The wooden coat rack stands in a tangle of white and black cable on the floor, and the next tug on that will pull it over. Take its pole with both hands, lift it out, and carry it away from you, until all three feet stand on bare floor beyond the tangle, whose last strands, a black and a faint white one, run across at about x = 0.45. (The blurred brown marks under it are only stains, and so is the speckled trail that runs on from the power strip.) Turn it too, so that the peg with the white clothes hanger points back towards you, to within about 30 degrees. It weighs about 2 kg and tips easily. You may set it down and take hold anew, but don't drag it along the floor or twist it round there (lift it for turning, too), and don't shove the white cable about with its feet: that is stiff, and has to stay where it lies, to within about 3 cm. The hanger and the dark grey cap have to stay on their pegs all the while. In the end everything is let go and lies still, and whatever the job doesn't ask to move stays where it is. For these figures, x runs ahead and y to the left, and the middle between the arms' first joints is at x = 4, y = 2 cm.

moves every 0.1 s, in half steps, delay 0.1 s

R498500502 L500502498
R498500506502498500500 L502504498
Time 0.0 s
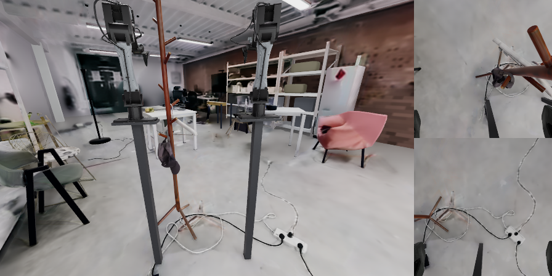C518 R571463524497587550600501504098 L393465514496589546600502504098

R491502515504496502500 L504508494502500500500
R482504525506492504500 L506508492506498500500
R465506542511486509500 L509508487510498503500
R451508553515480513500 L513506483512498503500
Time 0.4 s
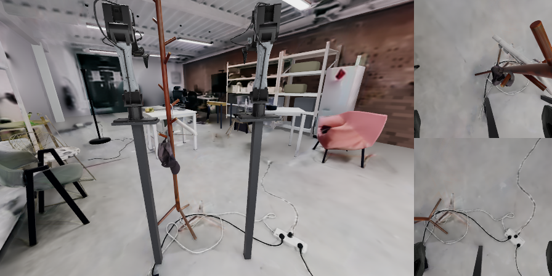C518 R570463527496585552600501506098 L393468514497589545600501504098

R434510558515474517500 L515510479512498503500
R426512557515472519500 L517514481512498501500
R433510546513474517500 L515510483510498501500
R429508542513474519500 L517512483510496501500
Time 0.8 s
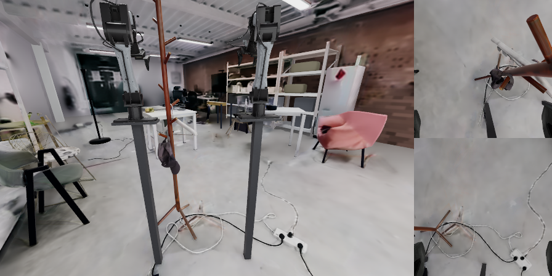C518 R562465537486579559598505517098 L396472511496587549600502505098

R421504543515472519500 L517516485512496503500
R423504539513472519500 L517516483510496503500
R420508535511470519500 L517516483512494503500
R414506535513468521500 L519520485514494501500
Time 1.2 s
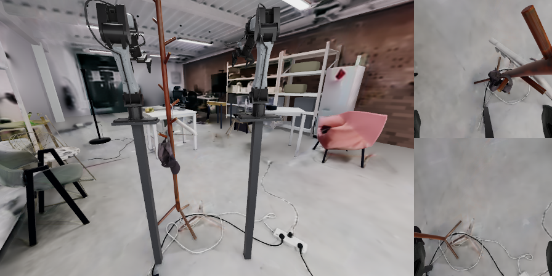C518 R552466545473572563595509531098 L399476509495585553600502505098

R416506529513470519500 L519520485512494501500
R412506523511468521500 L519520485512494501500
R409504520513466521500 L521520487512492501500
R413504515511468519500 L517518487512492501500
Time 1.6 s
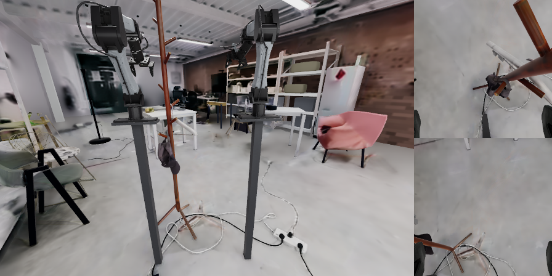C518 R541467552458564565588513545098 L403481506495582558600502506098

R409506508509466521500 L517518489512490501500
R405502506511466521500 L517520491514490503500
R412502502509468519500 L517518491512490503500
R410504496507466520500 L514518493512490501500
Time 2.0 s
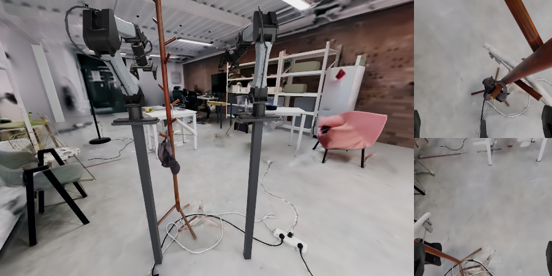C518 R527467555443554562579514560098 L408485505494579562600503506098

R406504494509464521500 L514516495514488501500
R414504491505468518500 L512514495512490501500
R413506483505466518500 L512514497514488501500
R409502480507464520500 L514516499516488501500
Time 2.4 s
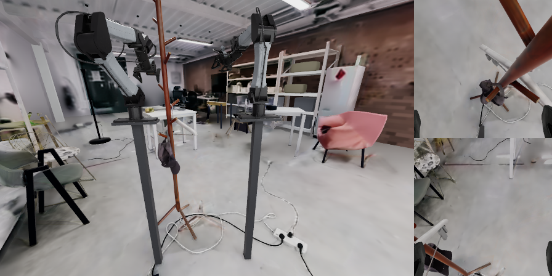C518 R514468556430544556567514573098 L412490503493576565600503507098

R421502479503466518500 L512514499514488501500
R418506473501464518500 L510512499514488501500
R414504471505462518500 L514512503516486501500
R426504469503468516500 L510510501514488501500
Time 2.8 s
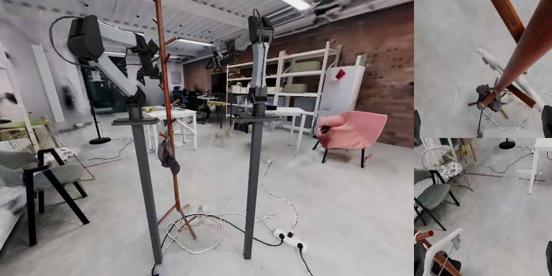C518 R502468555418534546553513584098 L416494503492572569600503508098

R426508463501466516500 L510510503516486501500
R420504461503464518500 L514510505518486501500
R434504464499468514500 L508506504514488501500
R433512458497466512500 L508506504516486501500
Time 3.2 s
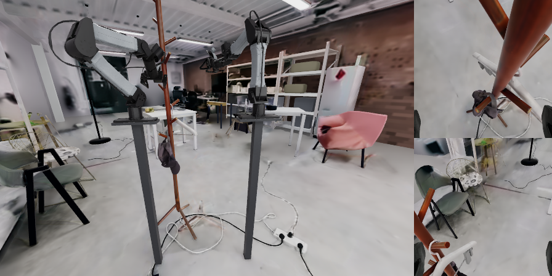C518 R490468551409525534538511592098 L421497503490568573599503510098

R429506457501462514500 L514508507518488501500
R442506462499468512500 L510508505514490501500
R441510458497466512500 L506510506514488503500
R437502456503464514500 L513510511516488501500
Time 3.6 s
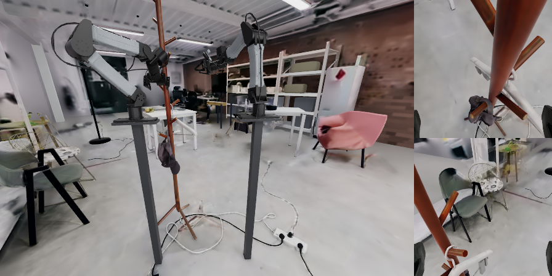C518 R481469547404519521523510597098 L424500503489563577599503513098

R425506447503460514500 L519514511518488503500
R423512445501458512500 L517516511518488503500
R429508449499458512500 L513512511520488503500
R433500452501460512500 L511508511520488503500
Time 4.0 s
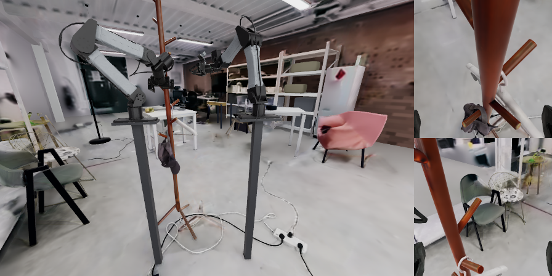C518 R470472541401512503504506600098 L429503505487558581599502515098

R435490456503460514500 L509506511518488503500
R437486458505462514500 L507504510518488503500
R442492464503464510500 L505502510518490501500
R450496469499468508500 L501500508516490501500
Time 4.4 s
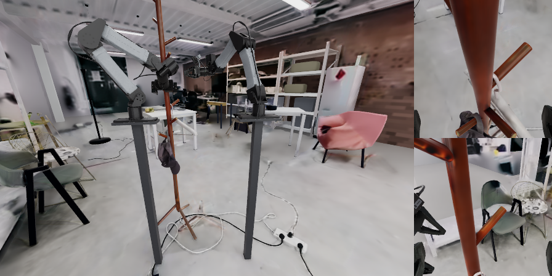C518 R459474535401506486486503599098 L433507507484552584598502518098

R461490476502474506500 L498498506512492503500
R467490480500478506500 L498496504510494503500
R471488484502482506500 L500494504510494503500
R473490486500482504500 L500496504508496502500
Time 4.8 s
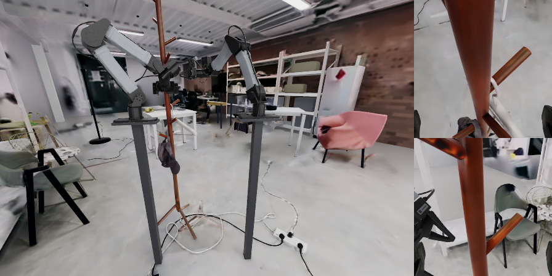C518 R454476532403503475475502597098 L434507508481548586598502520098

R477492489500484502500 L500496504508496502500
R479490491500486504500 L498496502508496501500
R477492491500488504500 L498496502506496502500
R477494491500488502500 L498496502506496502500
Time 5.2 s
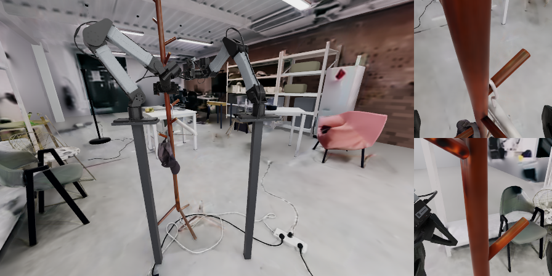C518 R451477532405502470470501595098 L434508508481546587598502521098

R479492491498488502500 L500494504506496500500
R482488493500490502500 L500494502506498500500
R486488493500492502500 L500494502506498500500
R490488493500494502500 L498494500506498500500
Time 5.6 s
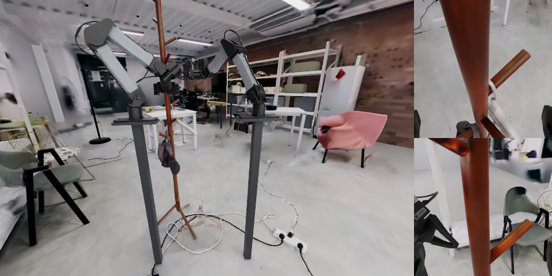C518 R449477531406502467467502594098 L434508509480545587598502522098

R490488493500494502500 L498494500
R492488494500494502500 L498496500
R492488494500494502500 L498496502
R492490496
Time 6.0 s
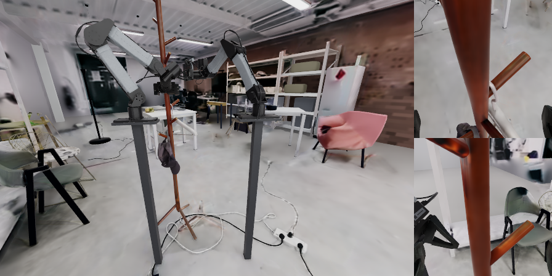C518 R448477531406501466466502594098 L434508509479544588598502522098

R496494498
hold
hold
hold
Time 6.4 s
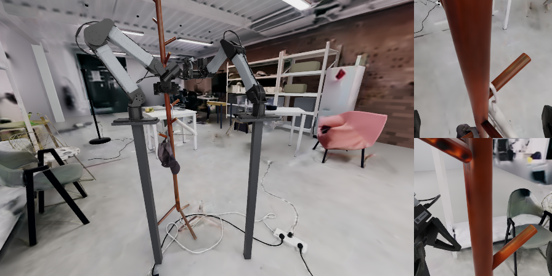C518 R448476530407501464464502593098 L434507509479543588597501522098

hold
R490498497500496500500 L498500506504494502500
R482496493500492502500 L497502510510488505500
R461496480500486502500 L490508525517478509500
R446496471498482500500 L486508537523470511500
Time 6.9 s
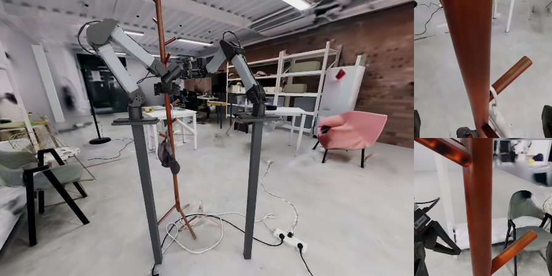C518 R446475530407500462462500593098 L435508510476540589597501526098

R440496466496480500500 L475510541525466518500
R446498469496482500500 L468506538523466519500
R459502475494486500500 L466502530519472517500
R469502482494488498500 L468500526513476519500
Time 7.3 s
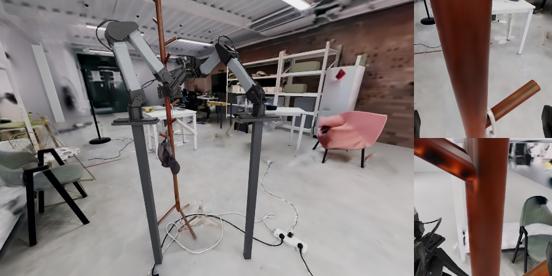C518 R435474525412498452452499588098 L434509517462526589592497540098

R473502486496488498500 L471502522509478521500
R477500489496490498500 L475504518505480520500
R481502489496492498500 L479502517503484518500
R485506489496494498500 L483498517503486516500
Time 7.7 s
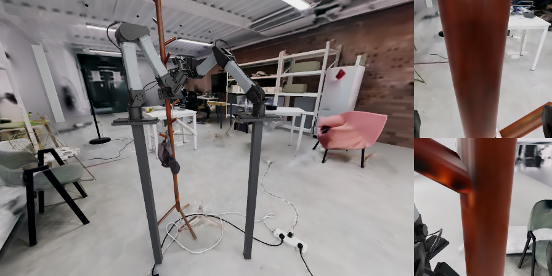C518 R431473522415497447447499585098 L431510521452517586587497549098

R488506493496496498500 L487500513501490514500
R488504493496494498475 L487504513499488516475
R486502493498492498475 L485504513501486516475
R486502493498494500489 L485504513501486516489
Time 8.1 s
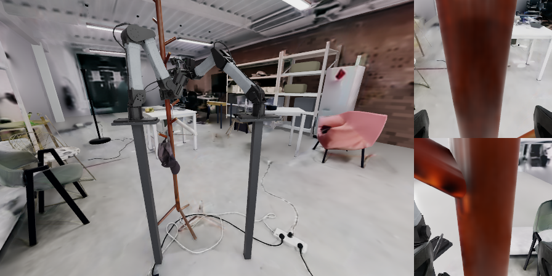C518 R428474521417497444444500583079 L430509523447511584584496554079

R492504494 L489504509497490516500
R496506498 L490506505491494515500
R498506500 L494504504491498511500
R498504502 L496504504494498508500
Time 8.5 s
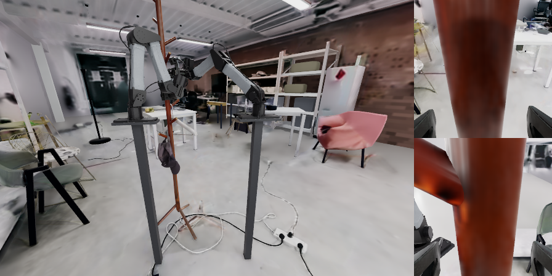C518 R427474520419497442442500581074 L429509524443507582582498558074

R498504502 L496504504494498506500
R498504502 L498504504496498506500
R498504502 L500498506
L502498506
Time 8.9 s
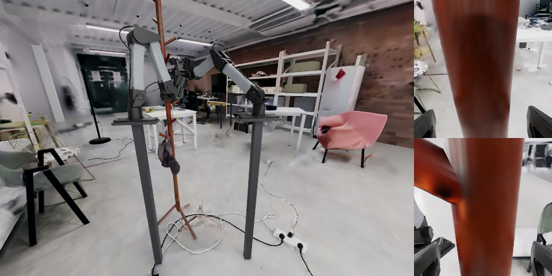C518 R427474520419497442442501581074 L428510524442508581581501558074

L502500504
L504500504
L504498504
L504498504
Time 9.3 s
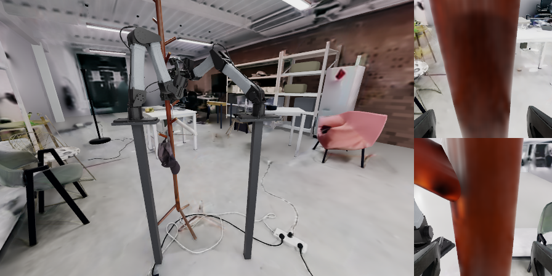C518 R427474520419497442442501581074 L428510524442507581581503558074

L504496502
L502498502
hold
hold
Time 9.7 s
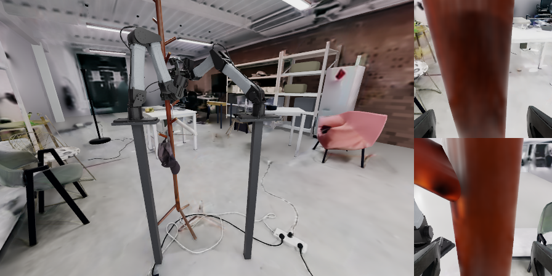C518 R427474520419497442442501581074 L428510524442507581581502558074

hold
hold
R500500500500500498460 L500500500500502500460
R500500500500500498460 L500500500500502500460
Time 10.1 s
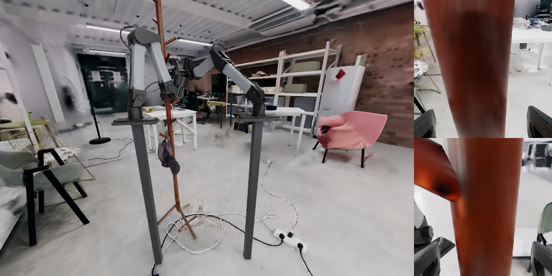C518 R427474520419497442442502581063 L428509525442507581581501558063

R502496500502500502460 L500504498498502502460
R502494500504500504465 L498506498496502502466
R502494500502500502466 L500506498496502502467
R502496500500500500467 L500504498498502500467
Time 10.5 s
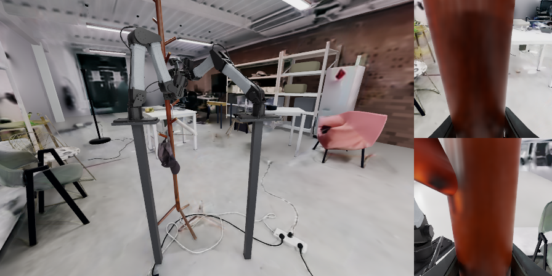C518 R427475520419497442441502581034 L429509525441507581581500559034

R502494500500500500467 L500504498498502500467
R502480500 L500488498
R502464500 L500474498
R502438500 L500446500
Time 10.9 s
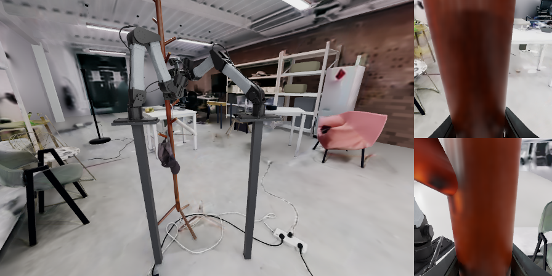C518 R427475520419497442442502581034 L428509525442508581581500559034

R504412500 L502422500
R508396502 L506406502
R512386501 L508394504506496504490
R512398497504500506490 L508406504510492505490
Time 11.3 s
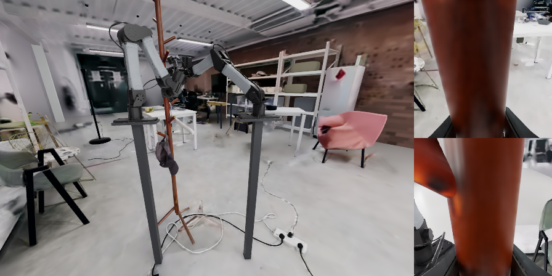C518 R425472521419499442442505581034 L427506524445513582583503556034

R513408491503500508490 L506416504514490503490
R509414487505500510490 L502422502516488503490
R507414484505500510490 L502422502516488503490
R507414484505500510490 L502424502516488503490
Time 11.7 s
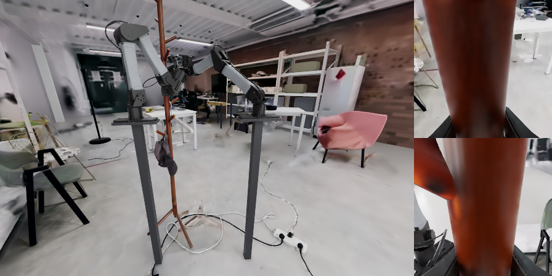C518 R426470522419499441441506581033 L428505524446515583584505554034

R507414484505500510490 L502422502516488503490
R507420484505500508490 L502430500516488503490
R503436482504502506490 L500444498514488501490
R499452484504504504490 L500462496512490499490
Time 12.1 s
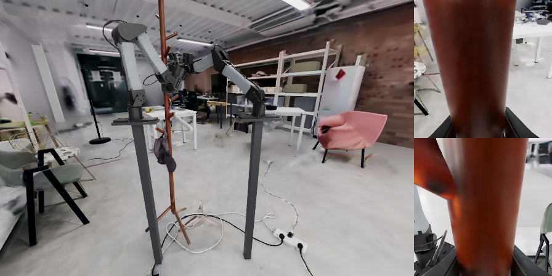C518 R427465522420498440440503580033 L428499525444511582583506555034

R497466488 L500474498510494497490
R495476492498506502490 L498484498508494497490
R492482494498506502490 L496492498504496498490
R492490496496504500490 L494498498
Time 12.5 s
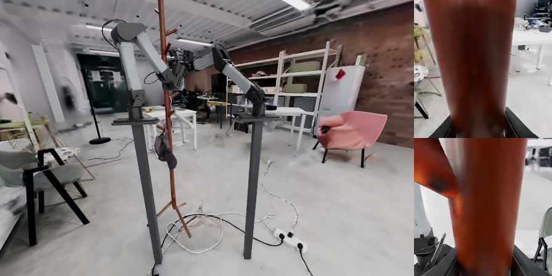C518 R428461521420498440439500580033 L429495525442508581582504557034

R494496500496506498490 L496502500
R494498502496504498490 L496506500
R496500502 L498506500
L498508500
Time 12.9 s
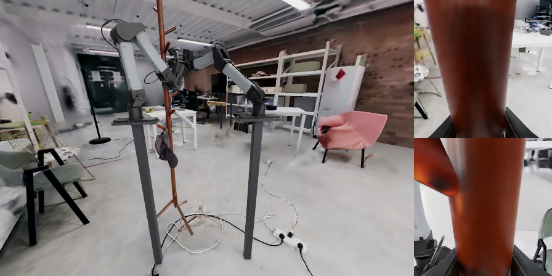C518 R427460520420497440440500580033 L428494525442507581581502558034

L498506500
L498506500
L498506500
L498506500
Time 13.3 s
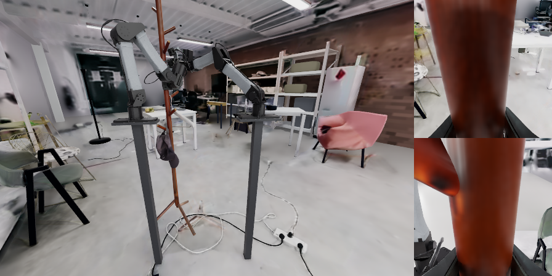C518 R427460520419497441441501581033 L428494525442507581581501558033

L498506500
L498506500
L498506500
L498504500
R502500506500502500490 L500504504498502502490
R501500510500506500490 L499504510498506502490
R498500524500514500490 L501506522498514504490
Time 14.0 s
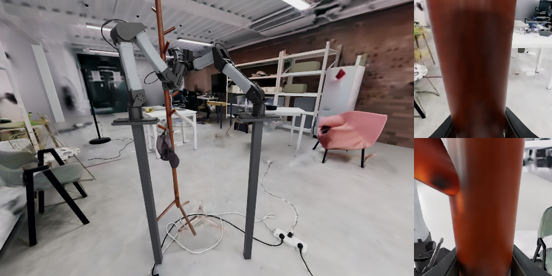C518 R427460521419497442442501581033 L429494525442507581582500558033

R494506536500520500490 L498512534496520504490
R493516554500526498490 L497522550492532505490
R494520570500532498490 L498528564490542507490
R499520582502538498490 L503528576489552511490
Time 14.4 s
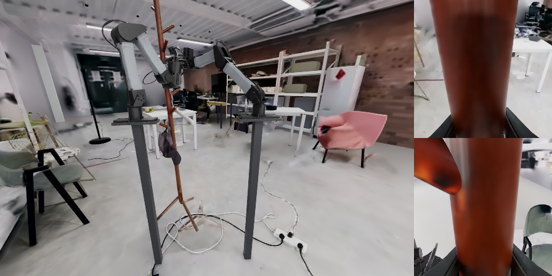C518 R425458526412497453453502588033 L428492530449506586586496551033

R502518590502542498490 L507526583489556513490
R508516591502544498490 L511524585491560513490
R511514587504544498490 L515522583493560514490
R517508585504542500490 L521516581495562514490
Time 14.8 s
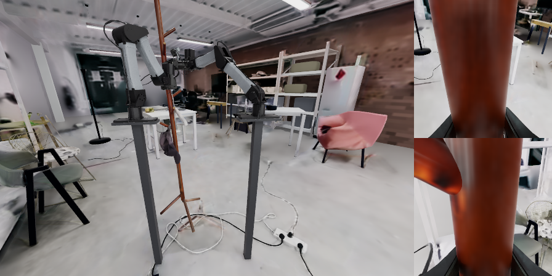C518 R424460540402498479478503598033 L428494543472508596596495529033

R525496584506542500490 L527504582497562514490
R533482584506542502490 L537490584503564512490
R537470580510542505490 L543478585507566508490
R541460577512540505490 L549468583512568507490
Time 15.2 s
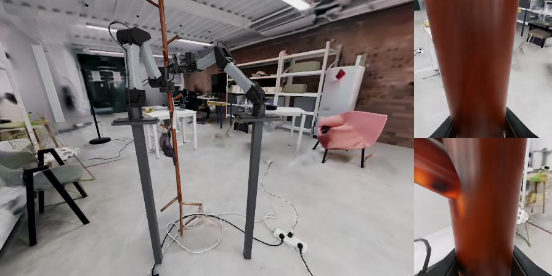C518 R424467555400502507507506600033 L429501555496516599600498504033

R544450571514540505490 L555458580516568503490
R546442567516538505490 L559450576518570499490
R548436565518536507490 L564444572520570497490
R548430561520536507490 L566440568520572493490
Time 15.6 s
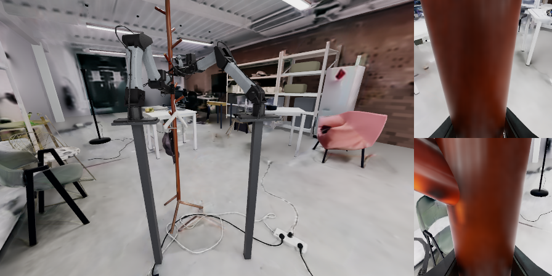C518 R429470569407506537538507592033 L433504568522520595597499477033

R549428557522534507490 L566438564521570491490
R551426555522532505490 L566436560521570491490
R549424553522532505490 L565434556521570489490
R547426551522530505490 L563436552519570489490
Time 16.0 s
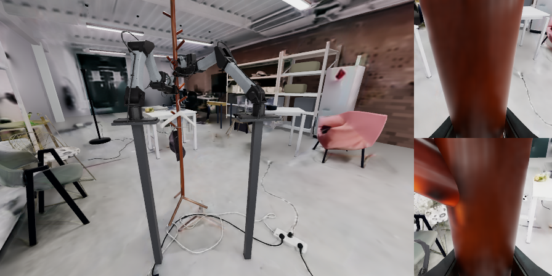C518 R437472582423509564564505577033 L441506580549520585587498450033

R543424549524528505490 L559436550519568487490
R539426549526524506490 L555438548519566485490
R535434548528522506490 L551446547517564485490
R531442550528522506490 L545456545513562485490
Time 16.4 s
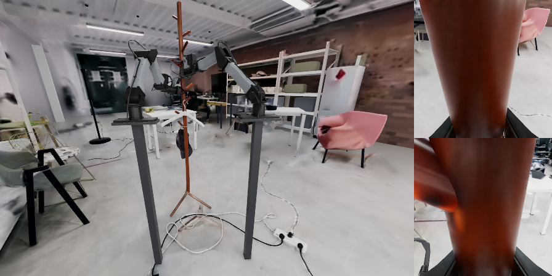C518 R448473592447511584585502553033 L453507589573518566567499426033

R521452547526516506490 L536466538509556485490
R502456534524504504490 L517470521503544484490
R496456530522498503490 L511470515499538486490
R496454528522496505490 L509468511495536486490
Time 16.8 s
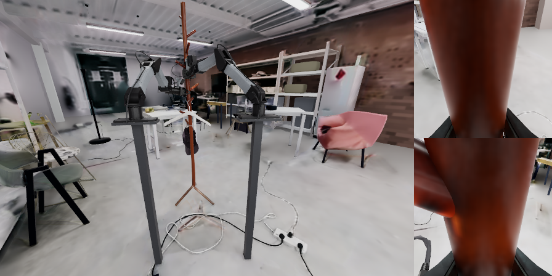C518 R457474599468510594595499533033 L461507597587513548548503412033

R494456528522496503490 L509472509493534486490
R483460523522490501490 L500476504493528486490
R477462521520486499490 L492478501491524487490
R475462520520484499490 L492478499489522487490
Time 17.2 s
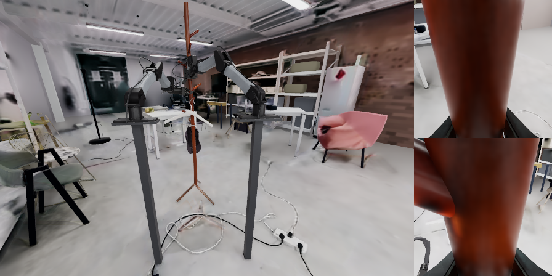C518 R463473602480508598598500520033 L466507601592512537537504407033

R475464520520482499490 L490480499489522487490
R473464520518482499490 L490480497489520487490
R469466518518478497490 L486482495487518489490
R469466516518478497490 L484482493487518489490
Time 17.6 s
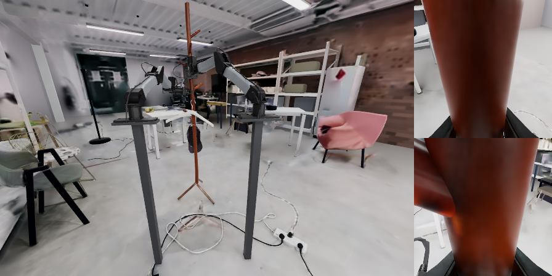C518 R465473604486507599599500514033 L469507603594511531531505405033

R469466516518480497490 L486482493487518489490
R465466514518476497490 L482484493487516489490
R461466512518474497490 L479484489487514489490
R459468509518472497490 L477484489487512489490
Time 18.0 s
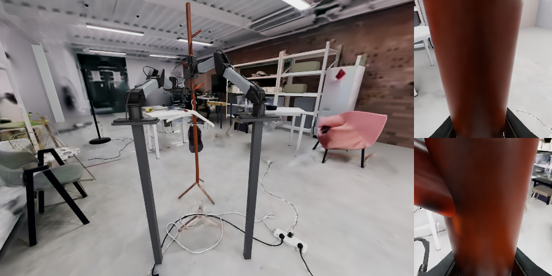C518 R467473605489507599599500511033 L470507604595511528527505404033

R457468509518472497490 L475484486485510489490
R457468509518472495490 L475484486485510489490
R457468509518472495490 L475484486485510489490
R457468509518472495490 L475486486485510489490
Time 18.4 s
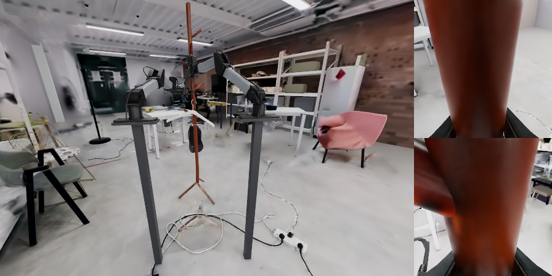C518 R467473606490507599599500511033 L470507604595511528527505404033

R459468507516472497490 L477486487485510491490
R464468504514474497490 L483484483485512491490
R470468500510476497490 L487484479487514491490
R474470498508478497490 L493484478487514491490
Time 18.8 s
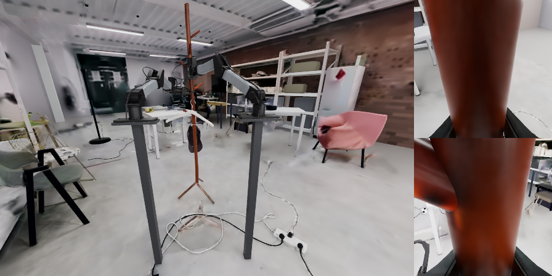C518 R464473607487503599599499513033 L468507605595510530529505405033

R478470497506480496490 L497486478486514493490
R480472497506480498490 L498488476486514493490
R480474497506480498490 L497488478486514493490
R480474497506480498490 L497488478486514493490
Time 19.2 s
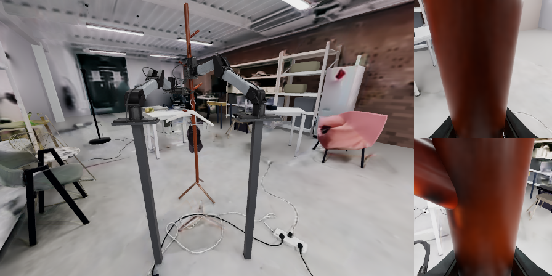C518 R464473607486502599599499514033 L468506605595510530529504405033

R480474497504480498490 L497488478486514493490
R482474497504480498490 L499488478488514493490
R482474497504482498490 L499488478488514493490
R482474497504482498490 L499488478488514493490
R482474497504482498490 L499488478488514493490
R482474497504482498490 L499488478488514493490
R482474497504482498490 L499488478488514493490
R482464497504482498490 L499478478488514493490
R484454497504482498490 L500468476486514493490
R488446495504482500490 L504460474486514495490
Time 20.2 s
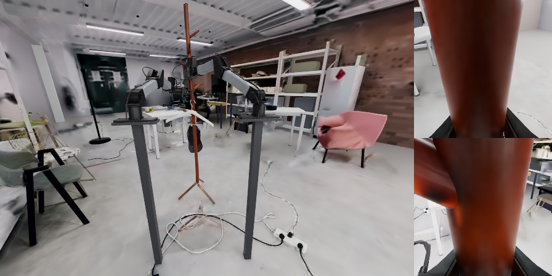C518 R464472607485502599599498515033 L467506605595510530529504404033

R490438493504482500490 L506452472486514495490
R494436494504482500490 L508450472488514495490
R495432492506482500490 L510448473488512493490
R493432490508482501490 L508446474490512493490
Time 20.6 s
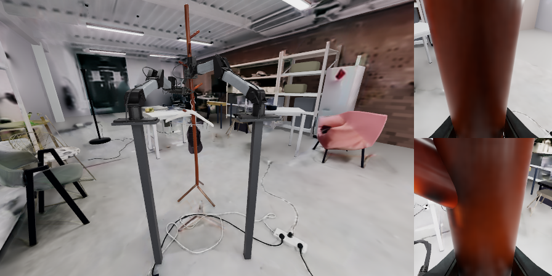C518 R464473608485506599599499515033 L468506605595511528528500404033

R491432489508482501490 L505446476492512494490
R491432489508482501490 L505446476492512494490
R491432489510482501490 L505446476494512494490
R489434489510482501490 L504448476494510494490
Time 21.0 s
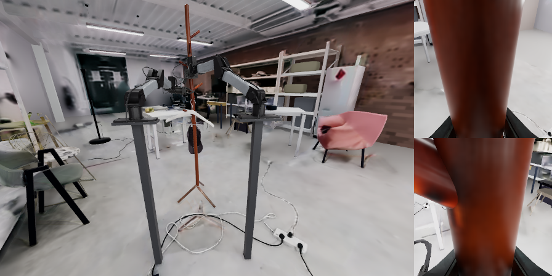C518 R464472608485506599599499515033 L468506604595512528528499404033

R489434489510482501490 L504448476494510494490
R489434489510482501490 L504450476492510494490
R489436489510482501490 L504452476492510494490
R491438489508482501490 L504454476492512494490
R491444489508484502490 L504458476492512496490
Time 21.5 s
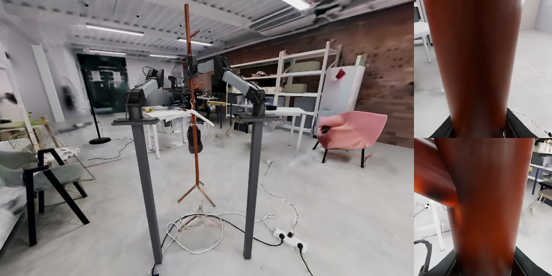C518 R464471608484505599599499516033 L468505605595511528528499404033

R493452490506486502490 L505466476494512496490
R495462490504490502490 L507474478496512496490
R499466490504494502490 L509478483498510496490
R499470490502496504490 L507482486502508496490
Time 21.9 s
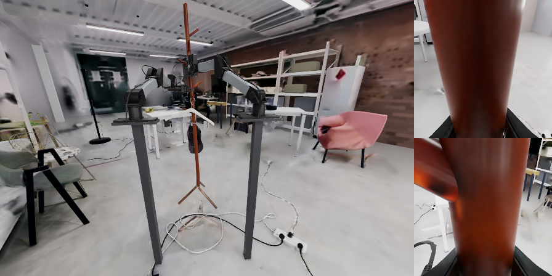C518 R463468608479504598598497521033 L468502603596511526527495404033

R501476492 L507486490504506498490
R502482494 L506494494506502500490
R502488496 L504500498506502500490
R500494498 L504506500506500502490
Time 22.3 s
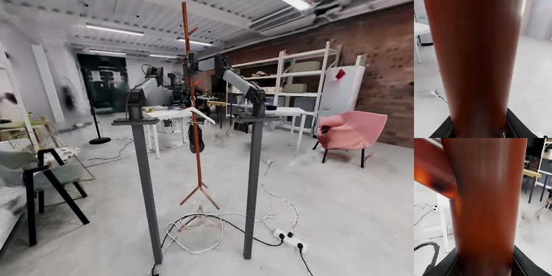C518 R463465607477503597597497523033 L468499602597510524524493403033

L504508500506502502490
L504510500506502502490
L504510500506500502490
L502508500506500502490
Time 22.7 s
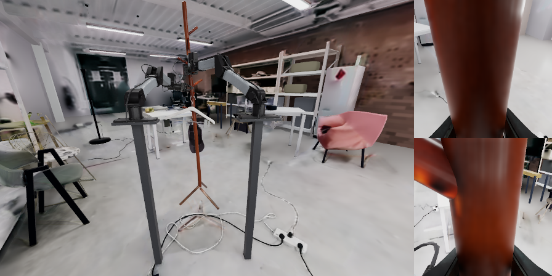C518 R463465607477503597597497523033 L468499602597510523524493403033

L502508502506500502490
L504508502506500502490
L504508502506500502490
L504506502
R500496500 L504506502
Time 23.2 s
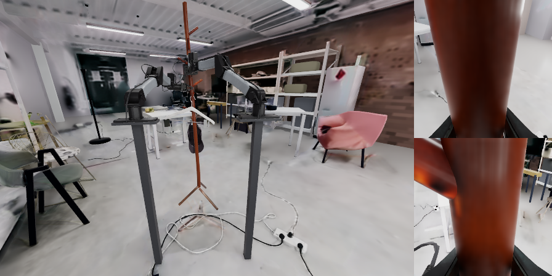C518 R463465607477503597597498523033 L468499602597510523524493403033

L504506502
L506506502
L506506502
L506506502
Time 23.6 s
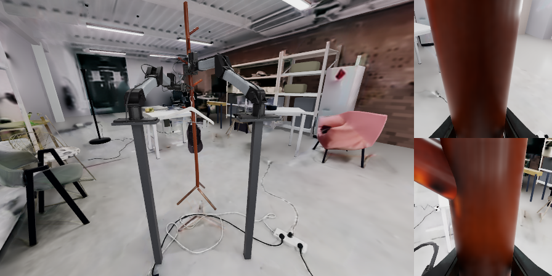C518 R463465607477504597597499523033 L467499602597510523524494403033

L508506502
L508506502
L508508501
L506510500
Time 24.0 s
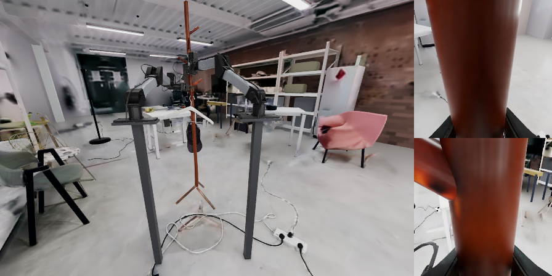C518 R463464607477503597597500523033 L467498602597510523524495403033

R502504500 L504512502
R502504500 L502512502
R502504502 L502512502
R502504502 L502510502
R502504500 L502510502
R502504502 L502510502
R504506502502500498490 L502512504
R504506502 L502512506
R504510504502498498490 L503514510500496500490
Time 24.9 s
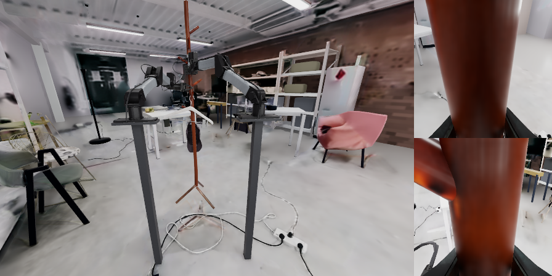C518 R462464607476502597597500524033 L466498602597510524524496403033

R508512506502496498490 L507516510500494500490
R511516511 L511520513498494500490
R515520513498494498490 L515526513496494500490
R517528515496494498490 L517534513496494502490
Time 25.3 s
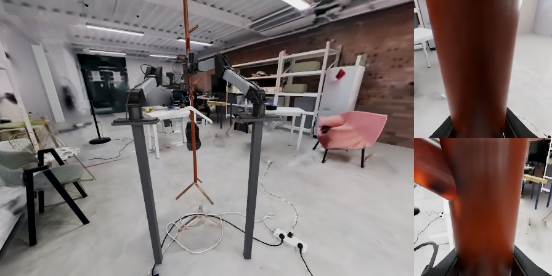C518 R461463607474498596596499526033 L465497604596509527527501404033

R515534515496494498490 L517538515496492502490
R511536511496494498490 L517538513494494500490
R511534509496494498490 L519538511496494500490
R514532507 L518536507494496500490
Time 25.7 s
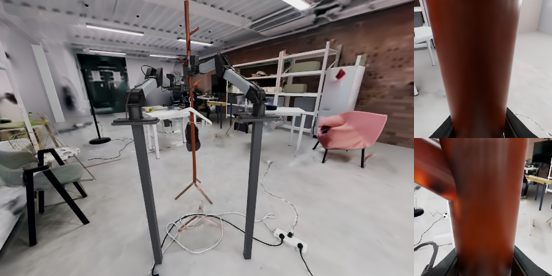C518 R462467608471497596596500529033 L465501605595510530530502405033

R514532505 L516536503494498500490
R516536505494500496490 L516538501494498500490
R512540505494500496490 L514546501492498499490
R512538507494500496490 L512542501492498499490
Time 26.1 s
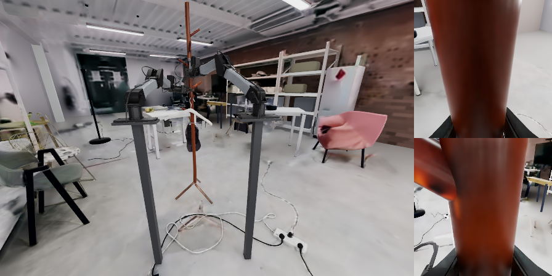C518 R462469608470496595595500530033 L466503606595509531531503405033

R512540507492500496490 L512544499490500499490
R512542507492502496490 L512546499490500499490
R512540507492502496490 L512544499492500499490
R512542505492500496490 L512546499490500499490
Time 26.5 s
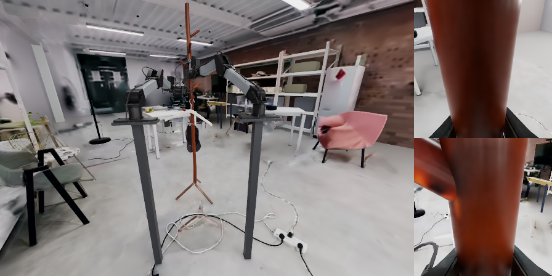C518 R462471608470495595595500530033 L466505606595509531531503405033

R512544505492500496490 L512550499490500499490
R512542505492500498490 L510546499492500499490
R510536505492500496490 L510542499490498499490
R510538505492500496490 L510542499490498499490
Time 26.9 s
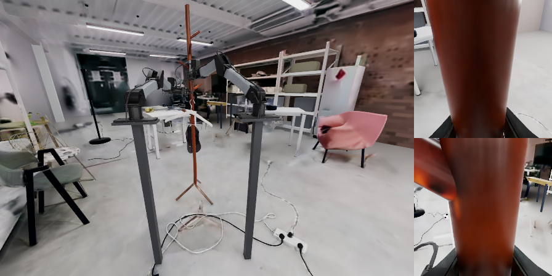C518 R463472608470495595595500530033 L466507606595509531531503405033

R510538505492500496490 L508542499490498499490
R510538505492500496490 L508542499490498499490
R508538504492500496490 L508544499490498501490
R508538504492500496490 L508542499490498501490
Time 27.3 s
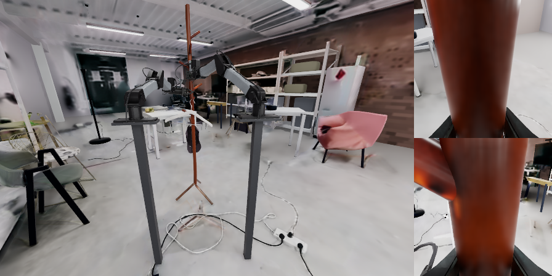C518 R463472608470495595595500530033 L467507606595508531531503405033

R508538504492500496490 L508542499490498501490
R508538504492500496490 L508542499490498501490
R506538506492500496490 L506542500490498501490
R504538506492500496490 L504542500490498501490
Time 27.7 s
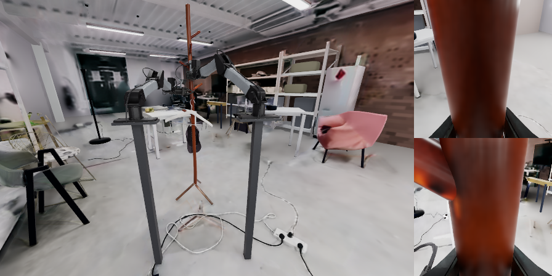C518 R464472608470495595596500530033 L467507606595508531530504405033

R502536506492500496490 L502540500490498501490
R500536506492500496490 L502540500490498501490
R498534504492500496490 L502540500490498501490
R498534504494498498490 L502538500492498501490
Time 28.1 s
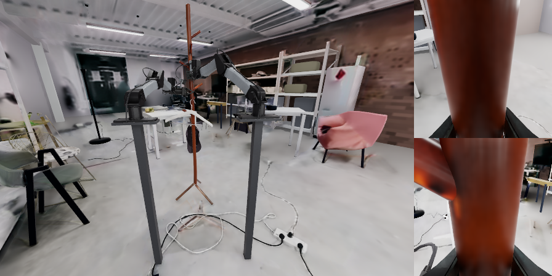C518 R464472608470495595595500530033 L467506606595507531530504405033

R498532504494500498490 L502538500492498501490
R496532504494500498490 L500538502492498501490
R496532504494500498490 L500538502492498501490
R498532506494500498490 L500538502492498501490
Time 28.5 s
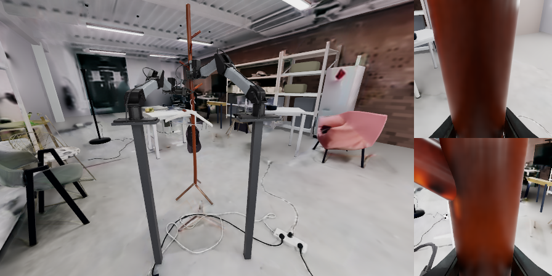C518 R464472608470495595595500530033 L467506606595507531531504405033

R498530506494500498490 L500536502492498501490
R498530504494500498490 L500536502492498501490
R498528504494500498490 L500536502492498501490
R496528504 L500536502492498501490
R498528504 L500536502492498501490
R498528504 L500536502492498501490
R498526504 L500536502492498501490
R498526504 L500536502492498501490
R498526504 L500536502492498501490
R498524504 L500536502492498501490
R498524504 L500536502492498501490
R498524504 L500536502492498501490
R498524504 L500536502492498501490
R498522504 L500536502492498501490
R498522502 L500536502492498501490
R498522504 L500536502492498501490
R500522504 L500536502492498501490
R500520504 L500536500492500501490
R500520502 L500536500492500501490
R500520502 L500536500492498501490
R500520504 L500536500492498501490
R500520502 L500536500492500501490
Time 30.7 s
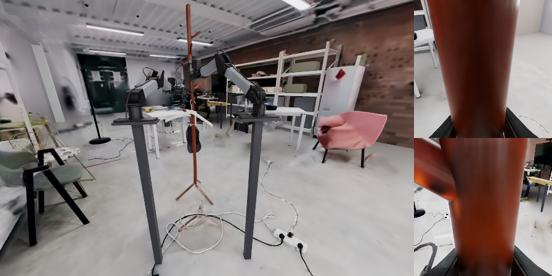C518 R464472608470495595595500530033 L467506606595507531531504405033

R500518502 L502536500492500501490
R500518502 L502534500492500501490
R500510504 L500518500492500501490
R500502504 L500504498492500501490
R500498502 L500496498494500502490
R502496502 L502490498494500502490
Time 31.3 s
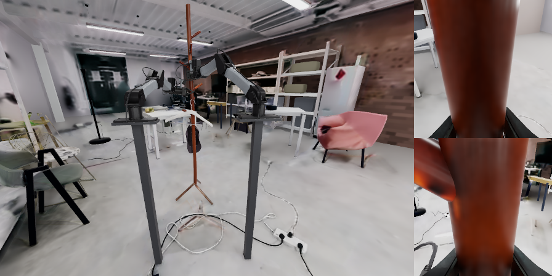C518 R464472608469496595595500531033 L467507606595508531531504405033

R502494504 L502486498
R504494504 L502482498
R504494504 L502482498494500500517
R504494502 L502482496494500498517
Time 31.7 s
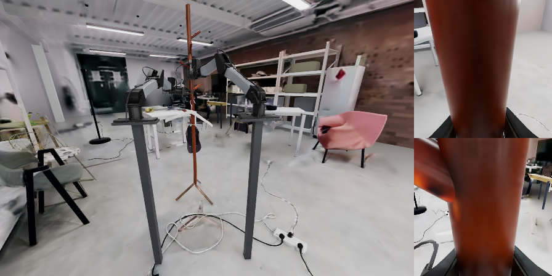C518 R464472608469498595595500531033 L467507606594509532531504405034

R504494502 L502482498494500498515
R508494504502506500490 L494468504
R512492505502508500490 L486460507
R512492505504508500490 L484460507
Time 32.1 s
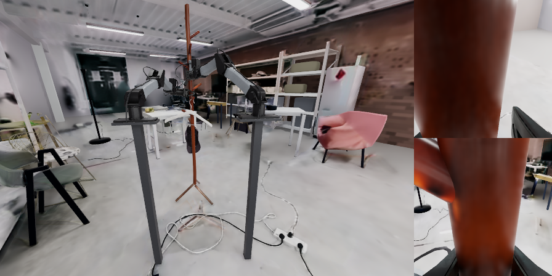C518 R462473607466498594594500534033 L470510604595511530530500405049

R512492505502508500490 L486460507
R512494505502508500490 L488462505
R510492505502506500490 L492462503
R512494505502506500490 L494464504
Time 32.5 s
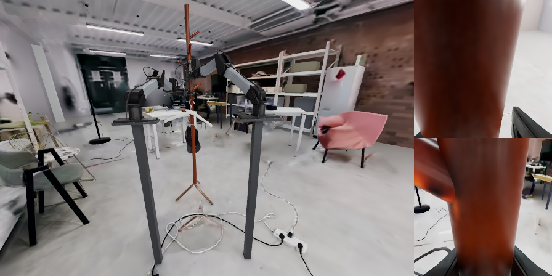C518 R462473607467498594594499533033 L470510605595511530530498405049

R512494505 L494464504506500498500
R510494505 L494468502506500498500
R508494502 L494480502
R504494502 L494486502
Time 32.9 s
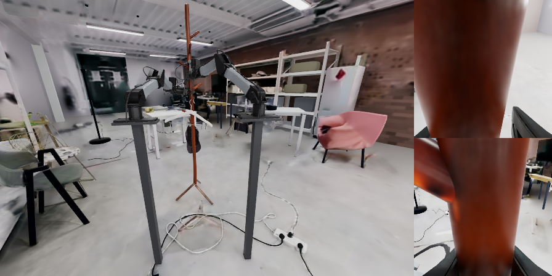C518 R462473607469498595595499531033 L470507605595510530530499405049

R504494502 L496488502
R502494502 L498488500
R502494502 L500488500
R502494500 L500494500
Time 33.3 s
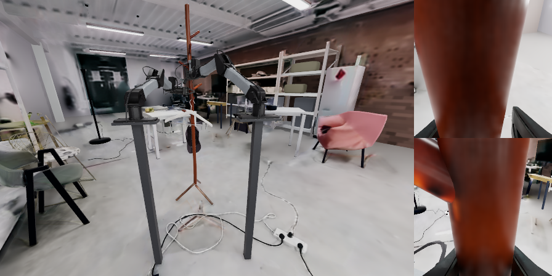C518 R462473607469498595595499531033 L469506605595510530531499405049

R502494500
R502496500 L500504500
R502496500 L500504500
R502496500 L500504500
R502496500 L500504500
R502496500 L500504500
R502496500 L500504500
R502496500 L500504500
R502496500 L500506500
L500506500
L500506500
L500504500
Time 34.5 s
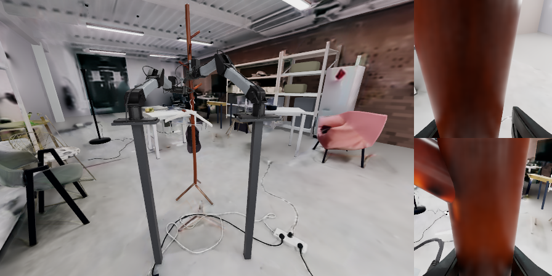C518 R463472608469498595595500531033 L469505605595509530531500405049

L500506500
R498498498 L500506500
R498498498 L500506500
R498500498502498500540 L500508502500498502500
R498504498502498500540 L500512506500494502500
R496510498498498498540 L501514516500486500508
R484524493497496492527 L509518517500484500508
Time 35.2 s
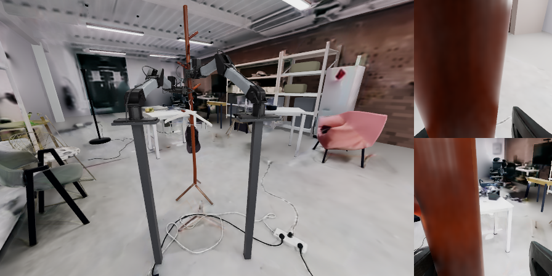C518 R465470609471494595595503530074 L467505607594509534534502406051

R489526487497498490520 L516524525494476500511
R489528479497496490507 L518524529492472501507
R491526459497494488500 L518520535490468501510
R494502441499494488500 L516516539492466499507
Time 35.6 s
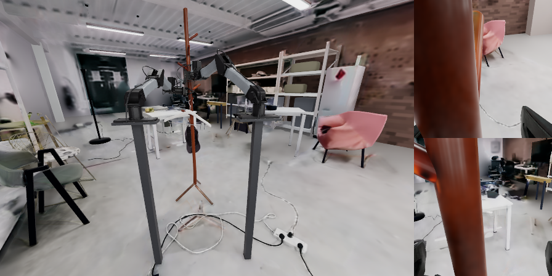C518 R466475608472495596596504528097 L466506611589509545545503411066

R495490426499492488500 L513510541494468500510
R497478418503492490500 L509510541494470500507
R494474409502492492500 L510510535496476500505
R488478405503492490500 L508520531496480500500
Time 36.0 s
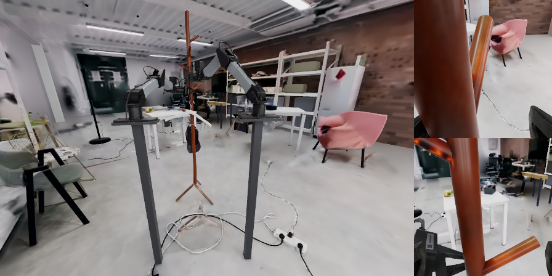C518 R472476601474497596596504526097 L466504617582508557557503418078

R484486409501490490500 L495536510492486499505
R485492415501490490500 L482546493488490501505
R482494435501492490500 L464548470486494501500
R479494449501492490500 L451510455492496501500
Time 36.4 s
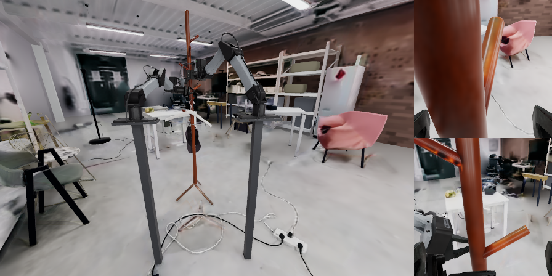C518 R474474590473496596596504527097 L465507617579509561561502421083

R475494458503492490500 L439474456
R474494464503490490500 L437462458
R472492468501490488500 L446476461
R472492470501490488500 L462498460
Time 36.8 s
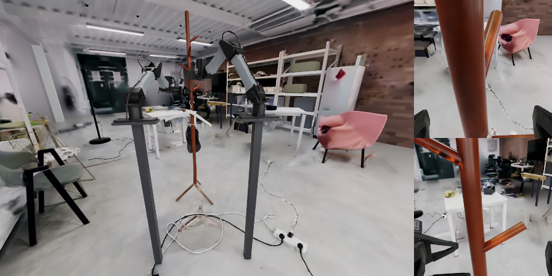C518 R475475588474496596596504526097 L455504611577510563564501423083

R470490470503490490500 L474512464
R470492472501490488500 L480510469
R470494472501490488500 L485504477
R473494476501492490500 L487498479
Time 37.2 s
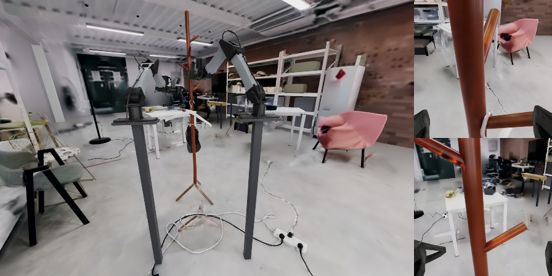C518 R474474587473496596596504527097 L450505606577510563563499423083

R483496485502494492500 L487498481
R492504494500496494500 L487500481
R498508500 L487502481
R498504500 L487504481
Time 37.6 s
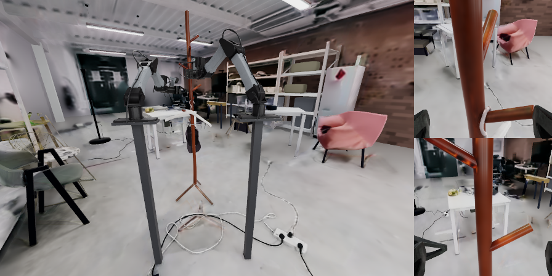C518 R472473584471496596596500529097 L447504604577510563563499422083

L489502483
L493502488
L497502490
L501502492
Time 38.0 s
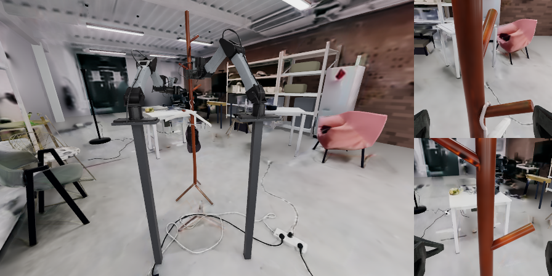C518 R472473584470497595595500530097 L446504603577510563563499422083

L501502492
L501502492
L501502492
L500502494
hold
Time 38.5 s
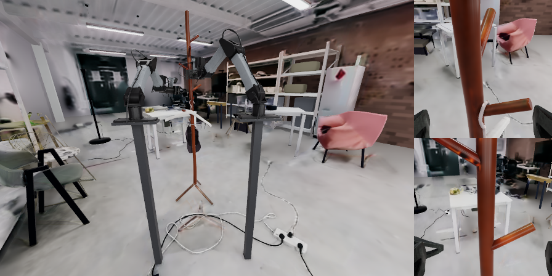C518 R471473584470497595595500530097 L446504602577511562563500422083

hold
hold
hold
hold
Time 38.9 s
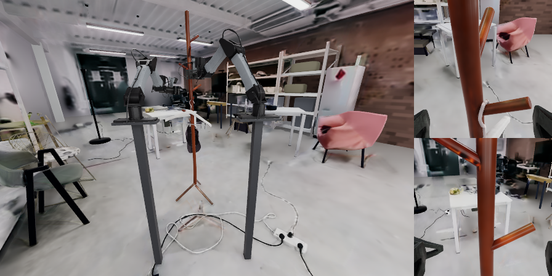C518 R471473584470497595595500530097 L446505602577511562563500422083

hold
hold
hold
hold
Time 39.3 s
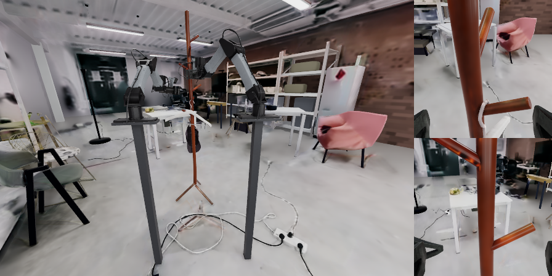C518 R472473584470497595595500530097 L446504602577511562563500422083

hold
hold
hold
hold
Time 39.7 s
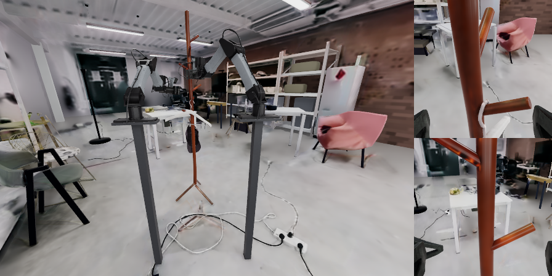C518 R472473584470497595595500530097 L446504602577511562563500422083

hold
hold
hold
hold
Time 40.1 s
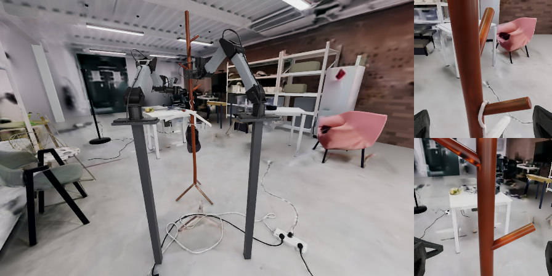C518 R472473584470497595595500530097 L446504602577511562563500422083

done
